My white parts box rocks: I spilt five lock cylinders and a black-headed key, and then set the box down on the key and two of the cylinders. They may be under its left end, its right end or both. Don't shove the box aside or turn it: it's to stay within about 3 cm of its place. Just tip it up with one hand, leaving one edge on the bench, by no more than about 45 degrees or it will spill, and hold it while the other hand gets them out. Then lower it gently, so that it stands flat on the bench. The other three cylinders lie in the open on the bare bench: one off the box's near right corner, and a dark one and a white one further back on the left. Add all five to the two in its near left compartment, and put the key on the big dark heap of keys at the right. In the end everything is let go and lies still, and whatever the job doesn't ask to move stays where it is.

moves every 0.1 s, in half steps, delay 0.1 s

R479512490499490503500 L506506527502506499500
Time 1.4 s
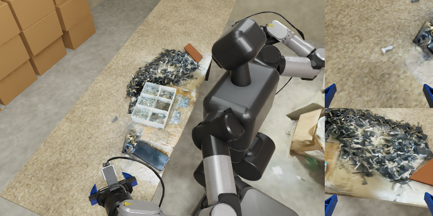C548 R586717550420558518521498598102e678684485 L455722361466559573590498544102e542693316

R456526481497482507500 L510512553502514496500
R426544467495468510500 L518518586504524495500e474484500
R406554458493458512500 L523522609504528495500e464480500
R393558453493454512484 L530530619502532492500
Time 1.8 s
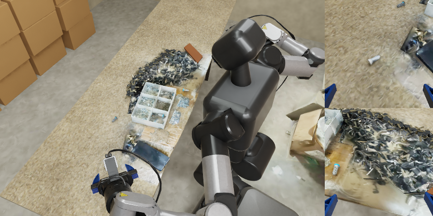C548 R573725543415553499499500600102e674689495 L458726377478558578595495531102e537692316

R391560454493452512484 L530528624502532492500
R388560453494452509460 L530524626500532493500
R388560453494450506463 L532522627500530493500
R389556450497450502462 L535518627497530495500
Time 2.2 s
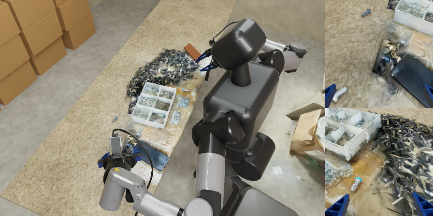C548 R550738534418546467464502593056e660697516 L464731403499558581599489509102e524689320

R387554452500452500480 L537518626495530496500
R389550446504456499492 L538516625493528497487
R389544443504460499500 L540514624492524498487
R413532451504468499500 L540510617488522500478
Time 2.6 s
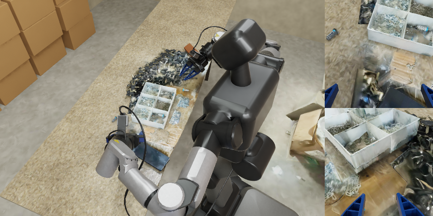C548 R529749523433548444437502578037e636705531 L471735429515562577599487491091e506684329

R435520466506478501500 L540508610487522502484
R467510483503490501500 L541504614484520505475
R490502492 L546500625483520506482
L549494630482520509472
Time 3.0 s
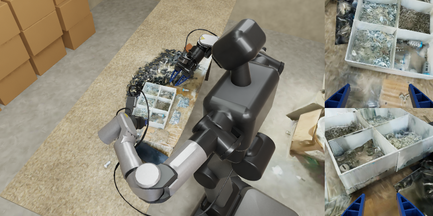C548 R521751519438549439430500571037e623709534 L481738455524573564597486480056e489687351

L548496629482516512480
L550496625478514514477
L553498623474512515486
L553500623473510517492
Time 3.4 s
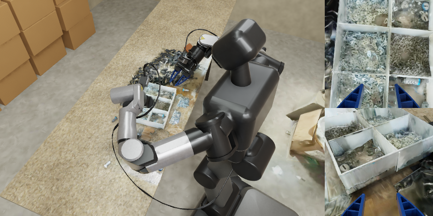C548 R521752519438549439430500571037e623709534 L489739477522584549596490475030e481690379

Re502490506 L555502622473510520500
Re502490506 L552506609473508520500e532442670
L548510600474506519500e554434656
L527518568481502515500
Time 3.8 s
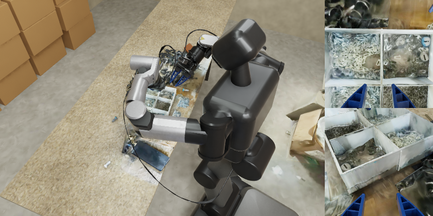C548 R521752518438549439430501571037e623708534 L500741499512594531596497472029e484685411

R497498502 L520524542489502509500
R498498501 L506516517493500504500
L503504505e505486508
Le499486498
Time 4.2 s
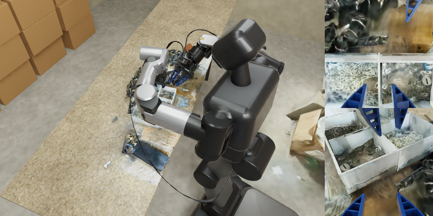C548 R521752518438549439430500571037e623708534 L503744505509596525596499471029e490681423

L497500499
hold
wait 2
L500518500503502501500
L501538502
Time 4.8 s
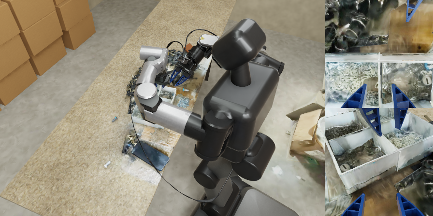C548 R521752518438549439430500571037e623708534 L502746505508596527596500471029e490681422

L501542497502500499495
L502534499502500499495e498500497
L502520499500500500473e499488498
L496506498498500501475
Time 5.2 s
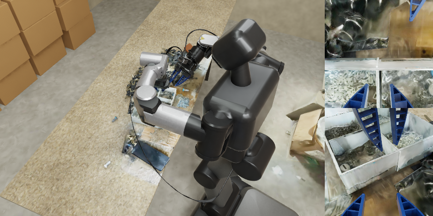C548 R521752518438549439430500571037e623708534 L502751505509596527596500470007e490682422

L498500501500500500489
hold
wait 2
L498484497506500498498
L497468492514500496498
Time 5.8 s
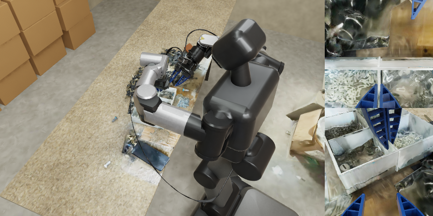C548 R521752518438549439430500571037e623708534 L502751505509595528595500470003e488681419

L496450486522500493498
L496442483528500491498
L493440478531500492498
L493442474531500492498
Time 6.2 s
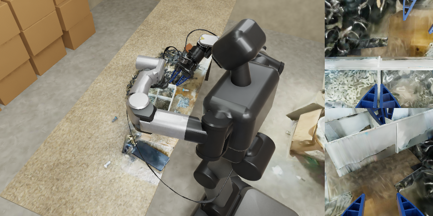C548 R521752518438549439430500571037e623708534 L501740501514588545595500470003e482680405

L490446470530500490498
L489448469531498489498
L489450464531498489498
L490454463530500490498
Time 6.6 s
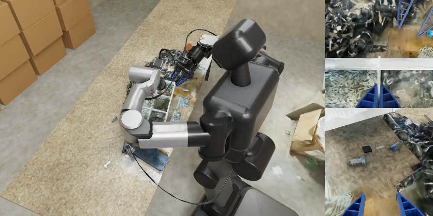C548 R521752518438549439430500571037e623708534 L499729495520574564596500471003e479681386

L488458463528500491498
L487462461528500491498
L489474469520500494498
L492484477514498496498
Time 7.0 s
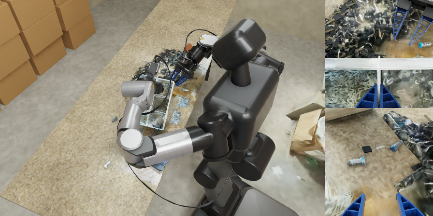C548 R521752518438549439430500571036e623708534 L497722487524559577596500470003e480683369

L498490489508500497498
L499496496
hold
hold
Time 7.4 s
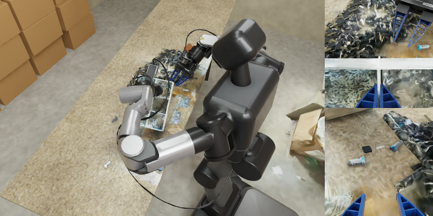C548 R521752518438549439430500571036e624708534 L497721486524558578595500470003e481684366

hold
R494502483498504501500 L500498500
R486504464498508504500
R481510434496512505500 L500500500
R475514414493516507500
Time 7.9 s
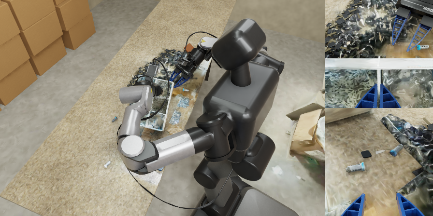C548 R517752513433547443435499576036e626710532 L497721486525557578595500470003e481684366

R473524410493514504500 L501502502
R470530421495510503500
R470524443498504504500
R475520461 L500502500
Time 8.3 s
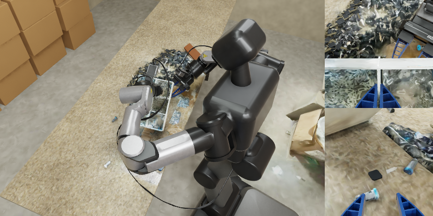C548 R511758497427543448442499581036e628715528 L497721486524557578595500470003e481684366

R484508482
R494502494e495512492
Re500510493
hold
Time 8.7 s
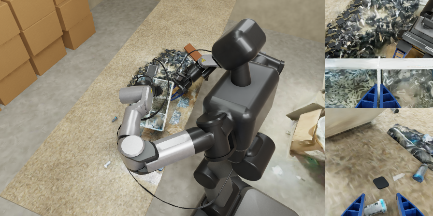C548 R509758496427543447441499581036e626717527 L497721486524557578595500470003e481684366

hold
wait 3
R482506488
R464514474
R463514472
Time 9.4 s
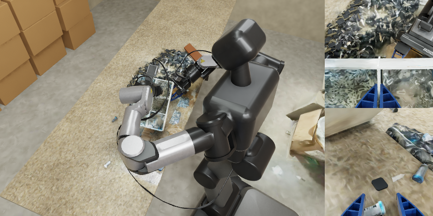C548 R506760494427543448442500581036e624719527 L497721486524557578595500470003e481684366

R471514478
R482514488
R489510490
R495506496498500501463
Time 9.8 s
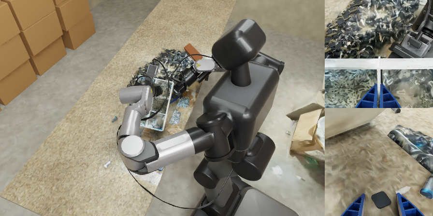C548 R502763491427543447442500581036e620721525 L497721486524557578595500470003e481684366

R498504497500500500463
R500502500499500498478
hold
hold
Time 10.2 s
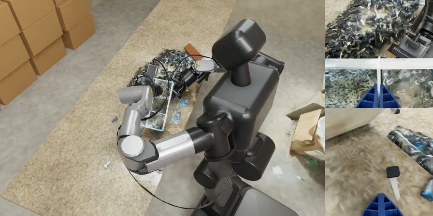C548 R501763491427543447442501581000e619722525 L496721486524557578595500470003e481684366

hold
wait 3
R513486513502502499500
R527472528
R516464547503514498521
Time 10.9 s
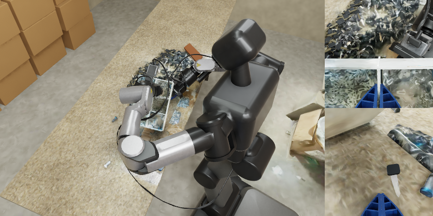C548 R505760494426544449444501583003e622718527 L496721486524557578595500470003e481684366

R499468560506524494521
R484474556505524497532
R473480551505524497520
R466494525502516499510
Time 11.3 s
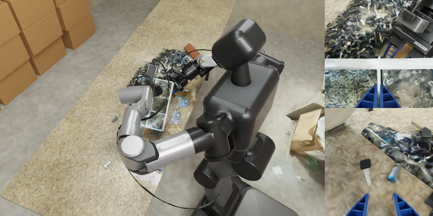C548 R501757506421549464459501591037e623715530 L496721486524557578595500470003e481684366

R463504498501506502500
R476504492
R488496493
R494496499
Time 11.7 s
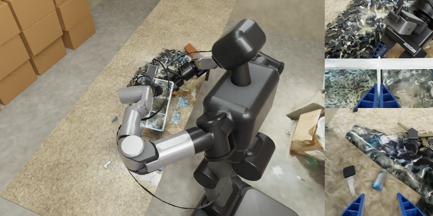C548 R498758505420549466461501592038e620715530 L496721486524557578595500470003e481684366

R496496498
R497494499
R497494499
R497494499
R496494498
R496494498
R497496499
R497496499
R497496499
R497496499
R471504488501502502500
R445514478
R452518474498502501500
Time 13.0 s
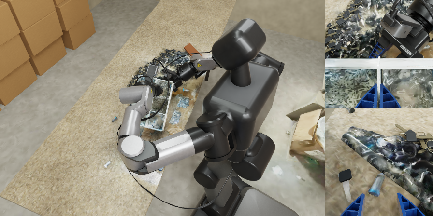C548 R491760503419549467462500593038e616718529 L497721486524557578595500470003e481684366

R469522485 L500498500
R487514492500500500462
R496504498500500500462
R497500499500500500476
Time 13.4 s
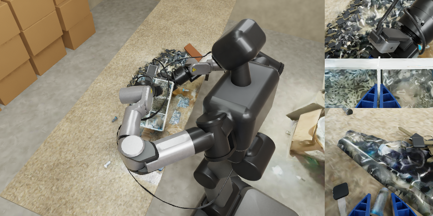C548 R489762501419549467463500593011e612720527 L497721486524557578595500470003e481684366

R499502498500500500489
R502500499500500500489
R502500499500500500489
hold
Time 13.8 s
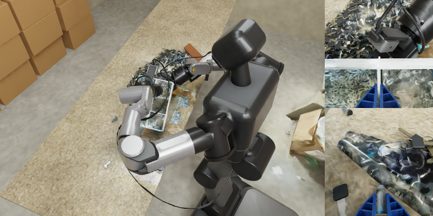C548 R488762501419549467463500593011e613719528 L497722486524558578595500470003e481684366

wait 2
R521488499499498498490
R539476498496496498490
R570466486492492495490
R590462470488488493490
R603462452486484490490 L501502504498500501498
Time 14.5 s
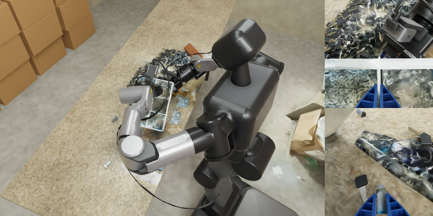C548 R504754495424549457456510589011e623714530 L497722486524558578595500470003e480684367

R603464442485482488490 L503504508496500501498
R595466426487482487490e550472501 L503508512492500503498
R587470417489482483490e537480498 L503510515492500503498
R569472400492480484490 L505514518491500504498
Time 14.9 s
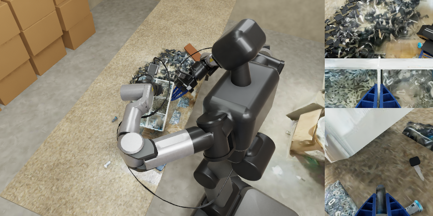C548 R521748482434551445448522582011e630708532 L497723488524562575595500470003e480683370

R552474392495480484490 L506518520487500506498
R530478381500480481490 L507520522484500505498
R510482376504482481490 L507522522484500505498
R484480372508484483490 L506524524484500505498
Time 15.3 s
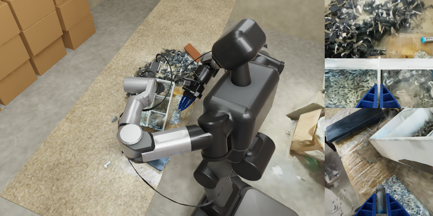C548 R528745459449559438444532576011e618709532 L499728492521570568596500471003e479682379

R469482375511488481490 L506526524484500505498
R446484387520492482490e289516451 L505526523483500506498
R431488404525494484490e287476433 L507526522483502506498
R430492440532498487490 L505522518487502506498
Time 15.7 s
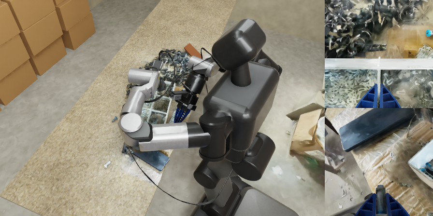C548 R518743437462574444447532578011e584711525 L500733496519579559595500470003e479682390

R433498474539502491490 L502518513491500504498
R435504514550506496490 L499512510492498503498
R438506540558508501490e405388450 L500510507494500502498
R446516564560508504490e431376464 L501506504
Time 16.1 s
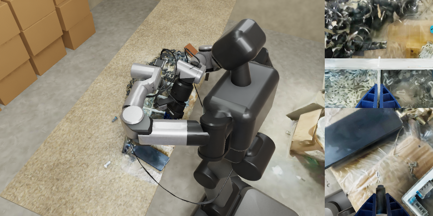C548 R504745440463591479452501588011e557695512 L500736498517583554595500470003e479681396

R452524584561506506490
R466532570544504505490
R477534549529502505490
R491532527514502500514e492466491
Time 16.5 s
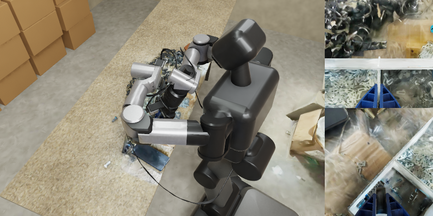C548 R498752452461592505455476586012e550682507 L500736498517583554595500470003e479681397

R495524515506502501509e495462496
R493510514504500502506
R498504508
hold
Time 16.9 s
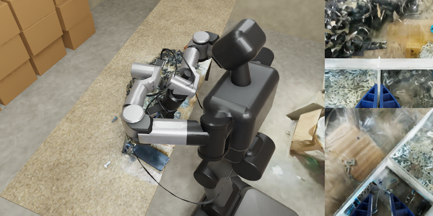C548 R497754453460591507455474586020e549678507 L501736498517583554595500470003e479681397

hold
R504478488496500498500
R509458473491498497500
R517452439471494495500
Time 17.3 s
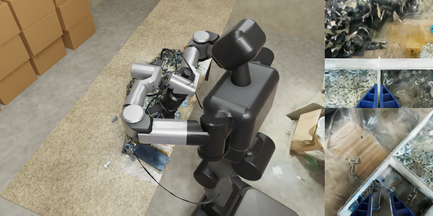C548 R499749448462593500453481586020e550677509 L501736498517583554595500470003e479681396

R529460412454490492500e518484531 L499500498
R541474421446488494500e535504554 L498492494504500499498
R547484443450486499500 L496484491509500499498
R567494478453486504500 L494474483516498495498
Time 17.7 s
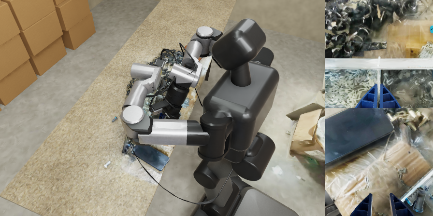C548 R507744434467588467446511583020e558679518 L500735498517581556595500470003e479681393

R575492506456488509500 L493468478519498492498
R582496549464490518506 L491462472523500492498
R582496575469492525506 L491458468526500493498
R568502594478496524507e705518570 L489462464525498491498
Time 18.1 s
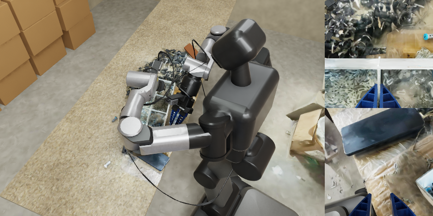C548 R522742441460570440434523572025e584687535 L499727492521570569595500470003e479682380

R549506602484500523500e690492536 L490466466523500492498
R526508595487504520500 L491476472517500494498
R508514590494506516500 L492482477513498494498
R490516583496504517500 L495488482509498496498
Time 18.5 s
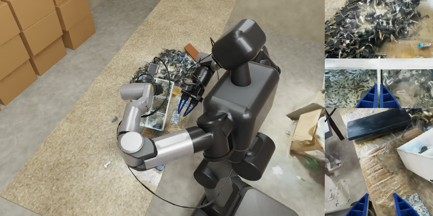C548 R529743459451556433429518568028e615686542 L497722487524559577595500470003e480684368

R481516581498504516500 L497490485508500497498
R462522592498504516500 L499494491505500497498e506514484
R447528601499502517500 L498496494e505512490
R423534602499502517500 L502498496
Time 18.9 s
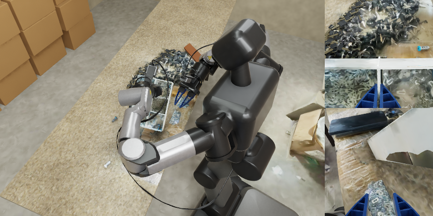C548 R522747477444548433427509567028e620691540 L496720485524555580596500471003e481685364

R411538598498500516500e451594477 L503498498
R405536581499498513500e428588473
R403534568498498511500
R421526537499498510500
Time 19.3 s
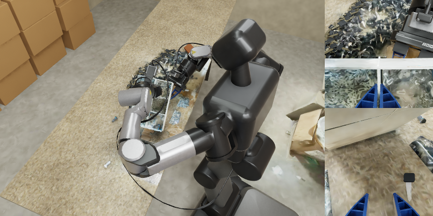C548 R502756494441543431424501565028e610706536 L496720485525555580596500470003e482685363

R443520511
R473510499
R492504498
hold
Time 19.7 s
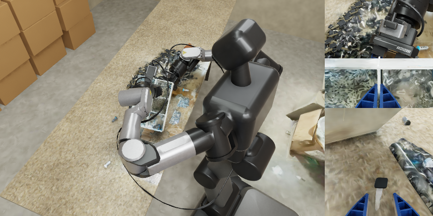C548 R497757496440541432425500566028e602710534 L496720484525555580596500471003e482685363

hold
hold
R485508481
R470516465
R470518465
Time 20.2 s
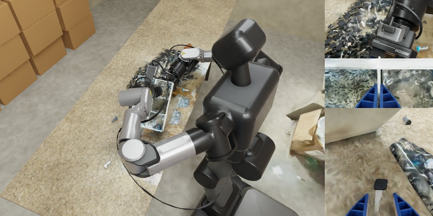C548 R493760491440542431424500565028e600712532 L496720484525555580596500471003e482685363

R478518474
R486516485
R491510489
R493506497500500500471
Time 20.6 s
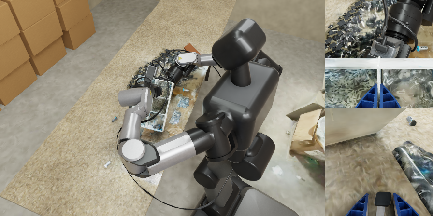C548 R491762488441541431424500565028e596714531 L496720484525555580596500471003e482685363

R497502499500498500471
R500502500500500500482
R500502500500500500482
R500500500500500500482
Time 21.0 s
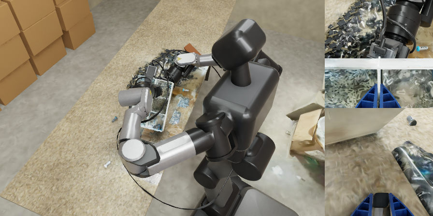C548 R490763488441541431424500565018e596713531 L496720484525555580596500471003e482685363

hold
R509488518
R517474534500504500490
R514458570502512499490
R509452592502516499490
R501454612503522498490
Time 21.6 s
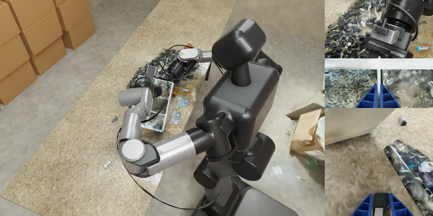C548 R493756500437542435428500569018e600709534 L496720484525555580596500471003e482685363

R495460620502524496490
R491472625503526498490
R489482629505528497490
R490498624502528496490
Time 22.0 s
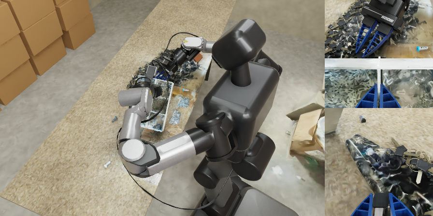C548 R492751524428546448442500581018e602704537 L496720484525555580596500471003e482685363

R489504619503526498490e482504495
R493514588503518498490e480512491
R493514559498514501490
R495518532500508500518
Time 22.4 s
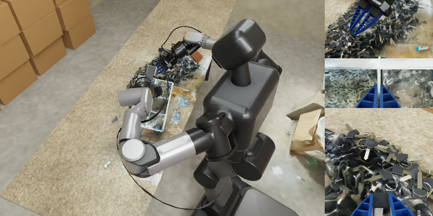C548 R491753543422548460454499589018e600704536 L496720484525555580596500471003e482685363

R496518517499504498518
R498508504500502500514
hold
hold
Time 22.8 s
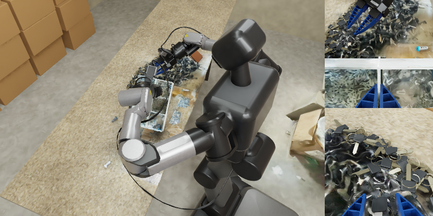C548 R490756545421548461455500589034e598705536 L496720484525555580596500471003e482685363

R501500504
R501500504
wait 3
R513484498500498500500
R528468496500494500500
R544470469502486499500
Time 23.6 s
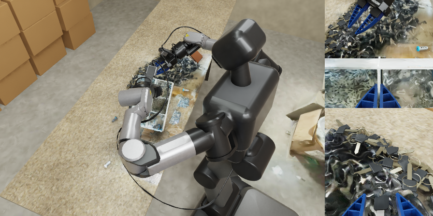C548 R494752544423548459453499588034e603703537 L496720484525555580596500471003e482685363

R553478442502480496500
R565492410501472494507
R570498395504468495507
R571508385503466493510
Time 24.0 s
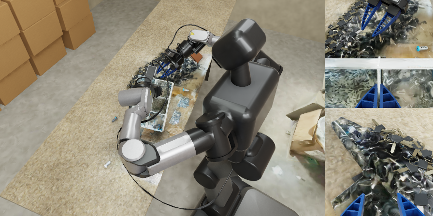C548 R505750529432551448439499579041e611701538 L496720484525555580596500471003e482685363

R569514386503466493507
R559524393504468495500e524514494
R549530399504472495500e515520490
R520524420499482498500
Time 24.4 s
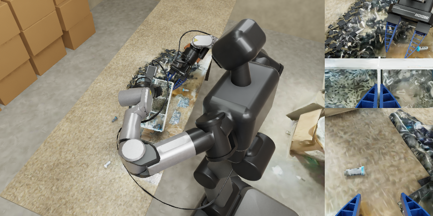C548 R517754507447556436423499563047e616702538 L496720484525555580596500471003e482685363

R502522444499490498500
R496512472
R497500488
R498498497
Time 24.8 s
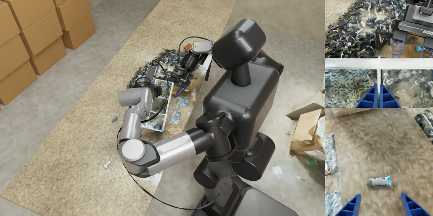C548 R517757501450556434420500560047e616704537 L496720484525555580596500471003e482685363

hold
hold
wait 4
R487510480502498499500
R475522461503494498500
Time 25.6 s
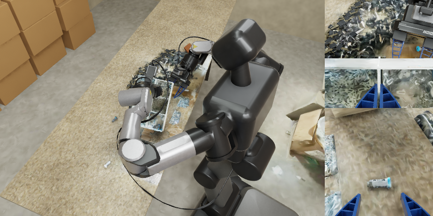C548 R516758499451557434420500560047e614705537 L496720484525555580596500471003e482685363

R478522462503494501500
R483520478
R495512492500500500460
R499504498499500498460
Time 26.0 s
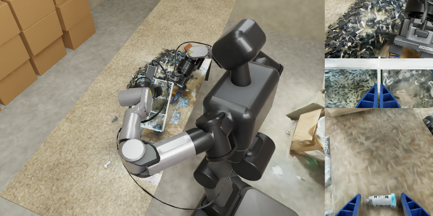C548 R513762493452558433418499558033e611707536 L496720484525555580596500471003e482685363

R499502503499500498467
R500500500500500500472
R502500499500500500472
R503502501500500500472
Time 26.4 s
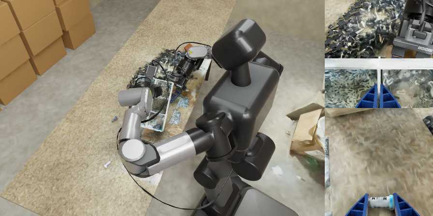C548 R512762493452557433418499558029e610707536 L496720484525555580596500471003e482685363

hold
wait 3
R516480506503498501490
R533462510506496501490
R553436490514490503490 L501504504
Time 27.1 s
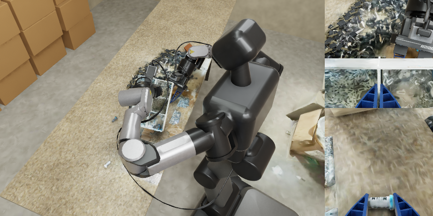C548 R515758494453558434418498557029e614703537 L496720484525555580596500471003e481685364

R571422466520484506490 L503506508497500502498
R569416445525476510490 L506516520488500503498
R566420433527474509490 L509524528482502505498
R547426422528474510490 L514534536475502509498
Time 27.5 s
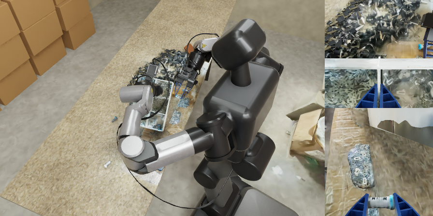C548 R530743484460567438411487544029e620691541 L497723488524561575596499471003e480685371

R533434419528474510490e472470509 L516542542470500510498
R513450420527474509490e436494508 L516548542469502511498
R495462422527478509490 L515552541467502512498
R475482425527482509490 L512556537467502512498
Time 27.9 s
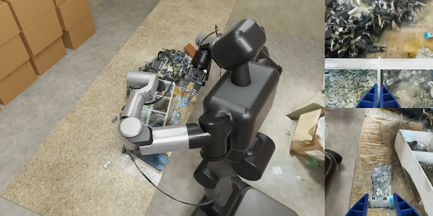C548 R532733468465578448407474525029e607686541 L500735497518580557596499471003e480683393

R463496429528484510490 L510556534467502512498
R448512434525494510490 L510560530467500512498
R434526438524502508490 L507562526467500512498e535506599
R428540451519516504490 L506560520469500511498e539506589
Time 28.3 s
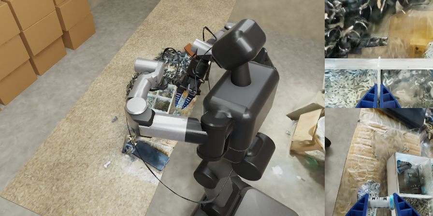C548 R519736456459584464409465521029e583687536 L502747503511593536596500471003e485683412

R424544464514528503490e396494443 L505556516472500509498
R437540484502538499490e432490458 L503542508478500507498
R448532498495544496490 L502532503484500505498
R457528511487552494490 L500522500489500505498
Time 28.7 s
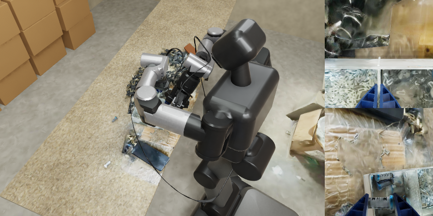C548 R507743454452585476417465544029e569688528 L502754505507597524596500471003e491683423

R465522516482554495490 L500516500492500503498e513482520
R470528524478560493490e493504493 L499512496e508478512
R471530526474564493490e494502494 L497510492
R500500500500500500490 L500500500500500500498
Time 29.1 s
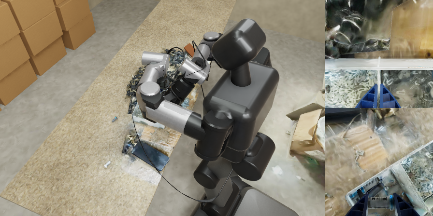C548 R500748458448584484442478578029e566691525 L503755506507597523596500471003e492682426

R500500500500500500490 L500500500
R488500508494518502490
R496504505497508499490 L499504496
L499504496
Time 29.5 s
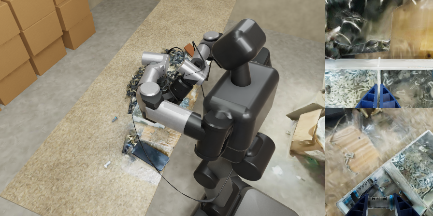C548 R500748458447583485445479581029e566692525 L503754506507597524596500471003e492682426

L499504496
L498504497
R495510508494512499490 L497506495496500501498
R493522514491524497490 L498508494
R492530513492522495490e497496499 L499508496
R492532510492516495490e496488501 L499508496497500502498
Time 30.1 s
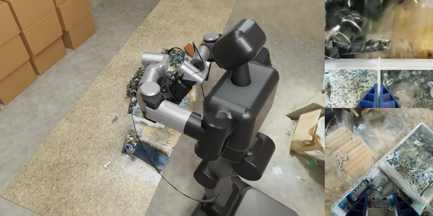C548 R499752459447584487455485588029e567693525 L503755506507597523596500471003e493681426

R492522510497510499514 L499508496497500502520e504482507
R494516509500506500509 L499508496497500502520e504480507
R498508501502502499507 L494504494497500502514
Re496490501 L494502494
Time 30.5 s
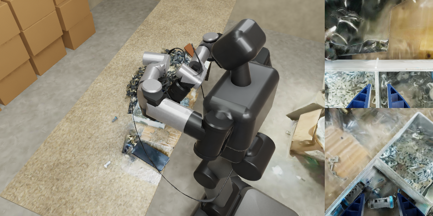C548 R497755461447584488459487590038e566692525 L503755506507597522596500471021e493680427

Re498490501 L497504495
L497504495
L497504495
L497504495
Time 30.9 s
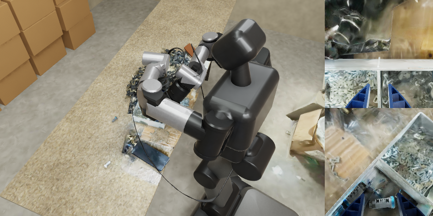C548 R497755461447584489459486590038e566691525 L503755506507597522596500471021e493679427

L499504496
L499504496
L497504495
L497504495
L499504496
L499504496
L497504495
L490480492
L483456489496500501500
R508480505 L452448488493498497500
R517460511499500498500 L425452484492498495500
R530442531495504496500e530444535 L399468466494496494500
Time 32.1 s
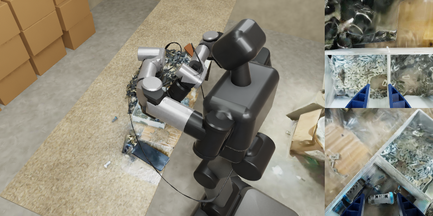C548 R500752462448585489459487590038e568687528 L494746504509598518596497471021e492675425

R543436551494506494500e550434548 L386482450497496492500
R553446578494512494500 L384500428501498494508e465492446
R562464591493516493500 L394508414507500496508e453494423
R569486598493520490500 L397514400506502498509
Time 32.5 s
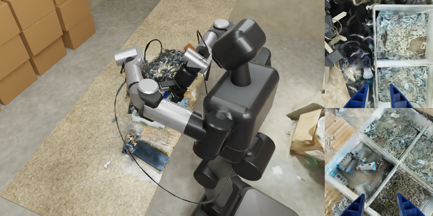C548 R513742479454588488468496595038e584677537 L469743489513597522595494470029e486674414

R572498599495524489500 L405520397509502499506
R575510597498528489500 L412522397512502500505
R575516594498528489500 L415524395512502500500
R579522592498528489500 L423528404512502500500
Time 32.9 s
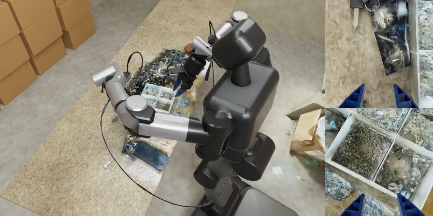C548 R527744496459591493484500599038e603672542 L452746471513595530594497467034e480676398

R577524593499530491500 L432532413510502501500
R570530581500526493500 L456536443507500500500
R561532572500524493500 L476538470
R539536546499516496500e539504494 L494526487
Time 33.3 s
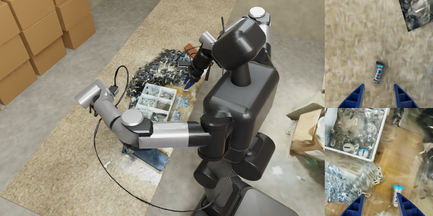C548 R540749513463593501503501600038e620667542 L442752460513593536594500466034e478680389

R516536528501510497500e514520500 L501512494
R505522508 L503504498
R500506500 L502504496
L502504496
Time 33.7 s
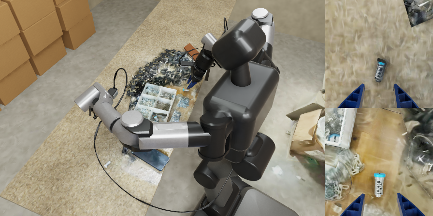C548 R543754517464593503508500600038e624668541 L442753459513593536594500466034e478682389

L502504496
L502504496
L502504496
L503504498
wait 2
L505526511506502498500
L509548521514502496500
L508548516508500495500
L504534509
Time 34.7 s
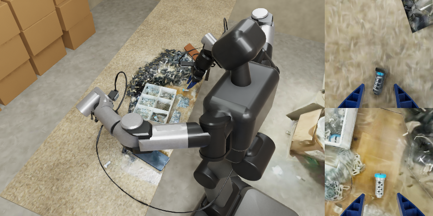C548 R542754517464593502508500600038e624668542 L443761462515590540594500465034e479685389

L503516508502500499466
L501506502502500499466
L497500499501500502479
L497500499501500502488
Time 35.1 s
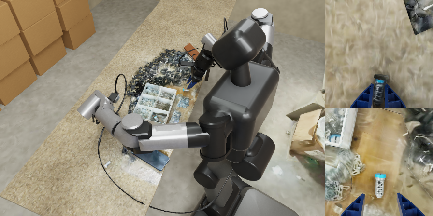C548 R542754517464593502508500600038e624668542 L444762463516590541593500464012e479687390

L499500498500500500488
L499500498500500500489
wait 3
R493524500502498506500 L506478494497500499490
R486546500500496512500 L511454488
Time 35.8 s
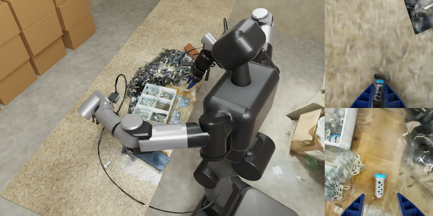C548 R540754518461592504507499600038e624670542 L444761462516590540594499465012e479685388

R497550492496498505500 L540432488494504499490
R499540496 L569422489489506498490
R501522497500500500462 L594426494487510499490
R502508496500500500462 L605434493484510498490
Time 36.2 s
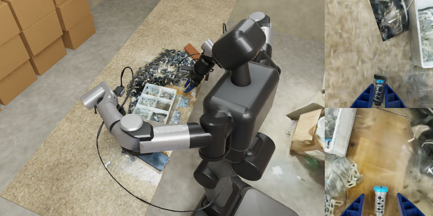C548 R539762517458591503506500600022e623673542 L457747460519592534592495462012e478677382

R503502498499500498477 L618454490483510496490
R502502499499500498487 L619468492484510498490
R502502499500500500487 L622496497484512498490
R502502499500500500487 L622514504484512498490
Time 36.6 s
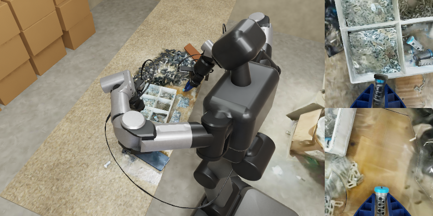C548 R539762517458591503506500600013e623674542 L482741459523595521590488458012e479671382

R503502498 L615540511484510498490
R503502498 L604556521487508499490
R503502498 L572560515492506498490
R503502498 L542554509
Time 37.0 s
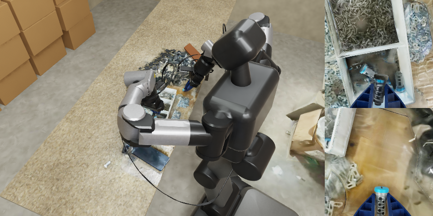C548 R539762517458591503506500600013e623674542 L503752462525596512587483454012e479674390

R503502498 L517542504497500499514
R503502498 L510530501497500499509
L503514501500500500506e502496506
L502504499e501492502
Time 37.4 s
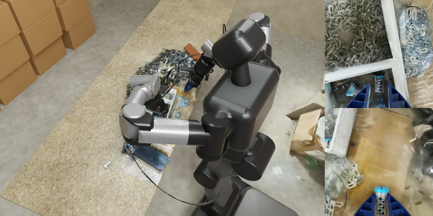C548 R539762517458591502506500600013e623674542 L506757463526596511587482454021e479676392

hold
hold
hold
R505480492 L491476494
R507458486499498498490 L483454489
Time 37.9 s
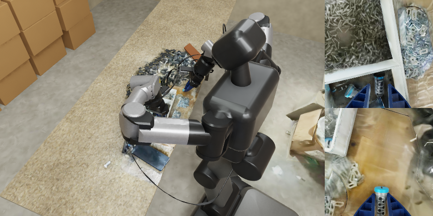C548 R541761515460592501506502600013e622673542 L505754461526596510587481454021e479673389

R484430465498490497490 L458440468504502502500
R465416446499484496490 L441438445507502503500
R439416425498478497490 L422452424507502503500
R427424414498476497490 L416466414507504503500
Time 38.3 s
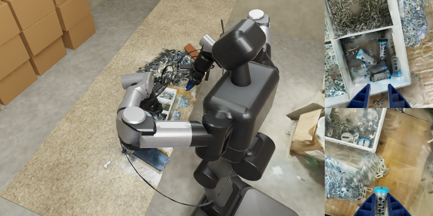C548 R538749504466594495498504600013e613672542 L494744452525596513585485450021e480669378

R413438411496478498490e364522493 L410484406505500504505
R411448407496480498490 L408492407507500503505
R408464407498482497490 L409500404505500504508
R407476408501484497490 L409506404505500504506
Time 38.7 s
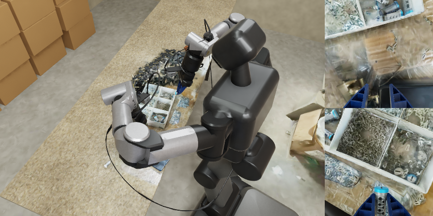C548 R522740486471595489484507598013e587674538 L475741432522596517584490447027e483666361

R410500409504488495490e372486431 L412512405505500504507
R409516411507492496490e380482418 L412516402505498504505
R422538427509494496490 L412520402505498504500
R432556439509498496490 L411524400503498505500
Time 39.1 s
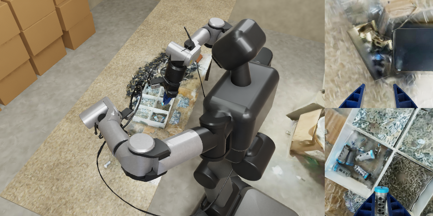C548 R505744469476597491478504597013e564675525 L457744412520596521583495444033e487666352

R456558462505500497490 L422528410503498505500
R474550479e474494467 L432532420505498504500
R486536493502500499514e487482484 L455536448
R489522502503500501509 L476538470
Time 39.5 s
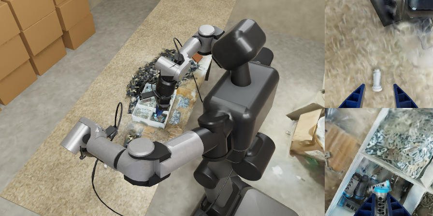C548 R499755464479597494478502598018e555676516 L442751396516596524583500445033e488669350

R492508495501500502506 L492522491
R496500498 L498508497
R495496496
R494496499
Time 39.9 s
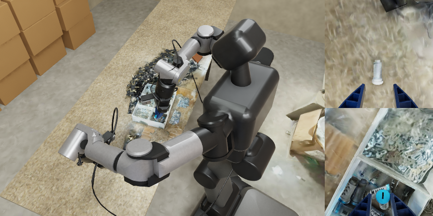C548 R499757463479597494478501598022e555676515 L442753395516596524583499445033e487670351

R494496499
R494494499
R494494499
R496496501
R496496501
R496496501
R497496499
R496496498
R496496498
R497496499
R497496499
R497496499
R497496499
R502468503 L502524506509504496500
R505442508 L503548512520506490500
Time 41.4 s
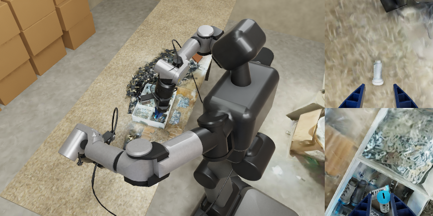C548 R499755464479598494478501598022e556674516 L442754397518595527582501443033e487672352

R507432526497498502500 L505550508512502490500
R513436542e536444534 L506538506
R521450577498498501515e556448549 L503518505500502500467
R526458602498496501515 L503506501500502500467
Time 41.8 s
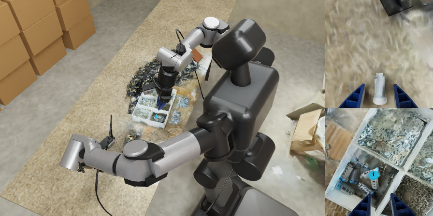C548 R502742472478597491475503597028e563667523 L442762398522592532582500443020e485677354

R536472622497500499521 L500502500500502500480
R542476628498502501514 L500502500500502500489
R546480630502506499507 L502502499500502500489
R546482630503506501500 L502502499500500500490
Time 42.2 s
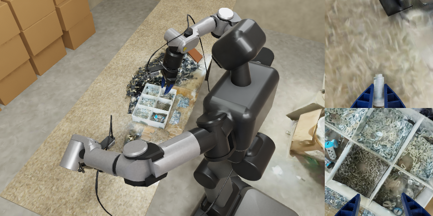C548 R510736498479597491475503597049e579663534 L442762398522592532582500442011e485677354

R538484606503506501500
R532488589503508501500
R515494545e530484506
R505498516e512488500
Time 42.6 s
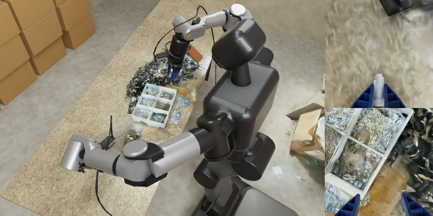C548 R517734515478597494478501598049e591661539 L442762398522592532582500443011e485677354

hold
hold
hold
L505482504
L509462506497502499490
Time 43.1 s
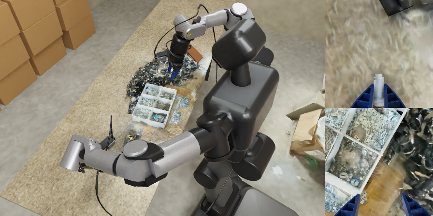C548 R516734515478597494478501598049e592660539 L443761398522592532582500443011e485676354

L528448532497506499490
L545446559494508499490
L564450580494512499490
L574452588493512500490
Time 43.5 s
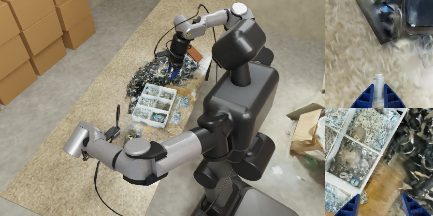C548 R516734515478597494478501598049e592660539 L454751410526593525580495440011e485671354

L579456592493512500490
L580460594494514502490
L583466594494514502490
L584470593494512502490
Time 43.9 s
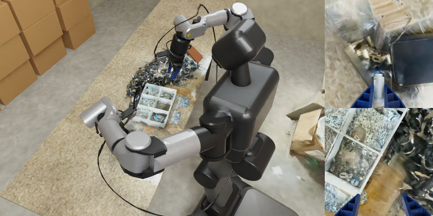C548 R516734515478597494478501598049e592660539 L469745427527594519576491435011e484668360

L585478595493512504490
L585484595494512506490
L587498594494512506490
L585510590494510506490
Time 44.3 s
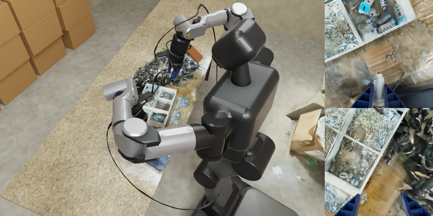C548 R516734515478597494478501598049e592660539 L487742447525596513572490432011e480668375

L582528583494508506490
L576544577495508508490
L552550550496508505490
L532548527498506504490
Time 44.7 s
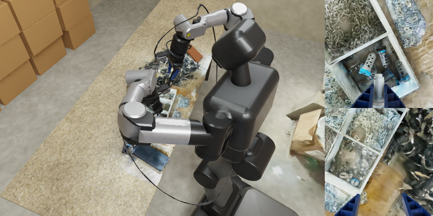C548 R516734515478597494478501598049e592660539 L502752462521597508569491428011e479672391

L512536511498500501514
L508526505500500500509
L499514503500500500506e502492506
L500504500e502488506
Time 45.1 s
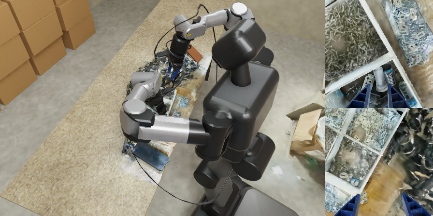C548 R516734515478597494478501598049e592660539 L504757463522597508569490428020e479674395

L496498501
hold
hold
hold
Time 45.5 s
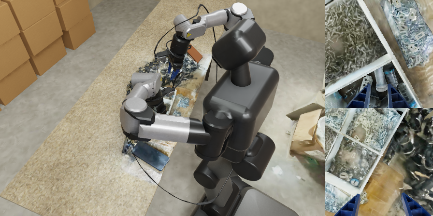C548 R516734515478597494478501598049e592660539 L503756463521597508569491428020e480671395

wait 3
L497466495
L491432489
L484422487501498502515
L485430481499498503515
L493432500501500502524
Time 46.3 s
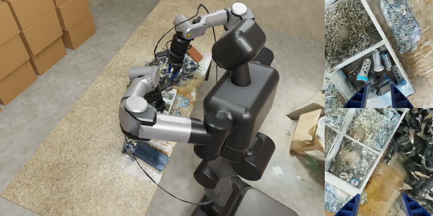C548 R516734515478597494478501598049e592660539 L501743460521598506570490429033e480666393

L498430523503502501517
L499458520503502501509e510470512
L501488509e505480504
hold
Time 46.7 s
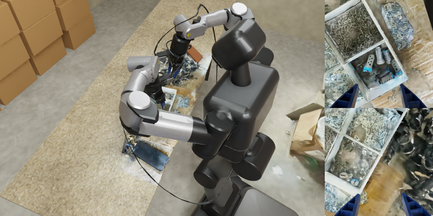C548 R516734515478597494478501598049e592660539 L501734463521598507569491428049e481661393

hold
hold
hold
hold
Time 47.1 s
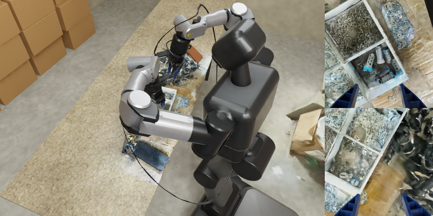C548 R516734515478597494478501598049e592660539 L501734463521598507569491428049e482660393

hold
hold
hold
hold
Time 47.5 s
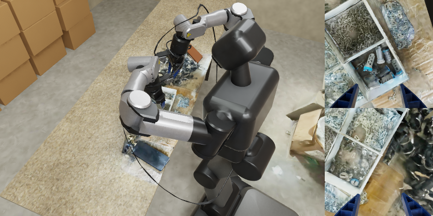C548 R516734515478597494478501598049e592660539 L501734463521598507569491428049e482660393

hold
hold
hold
hold
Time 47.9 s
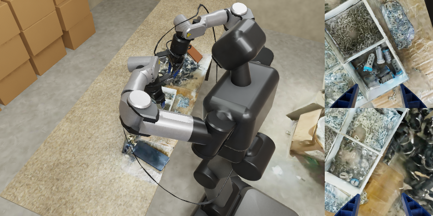C548 R516734515478597494478501598049e592660539 L501734463521598507569491428049e482660393

done
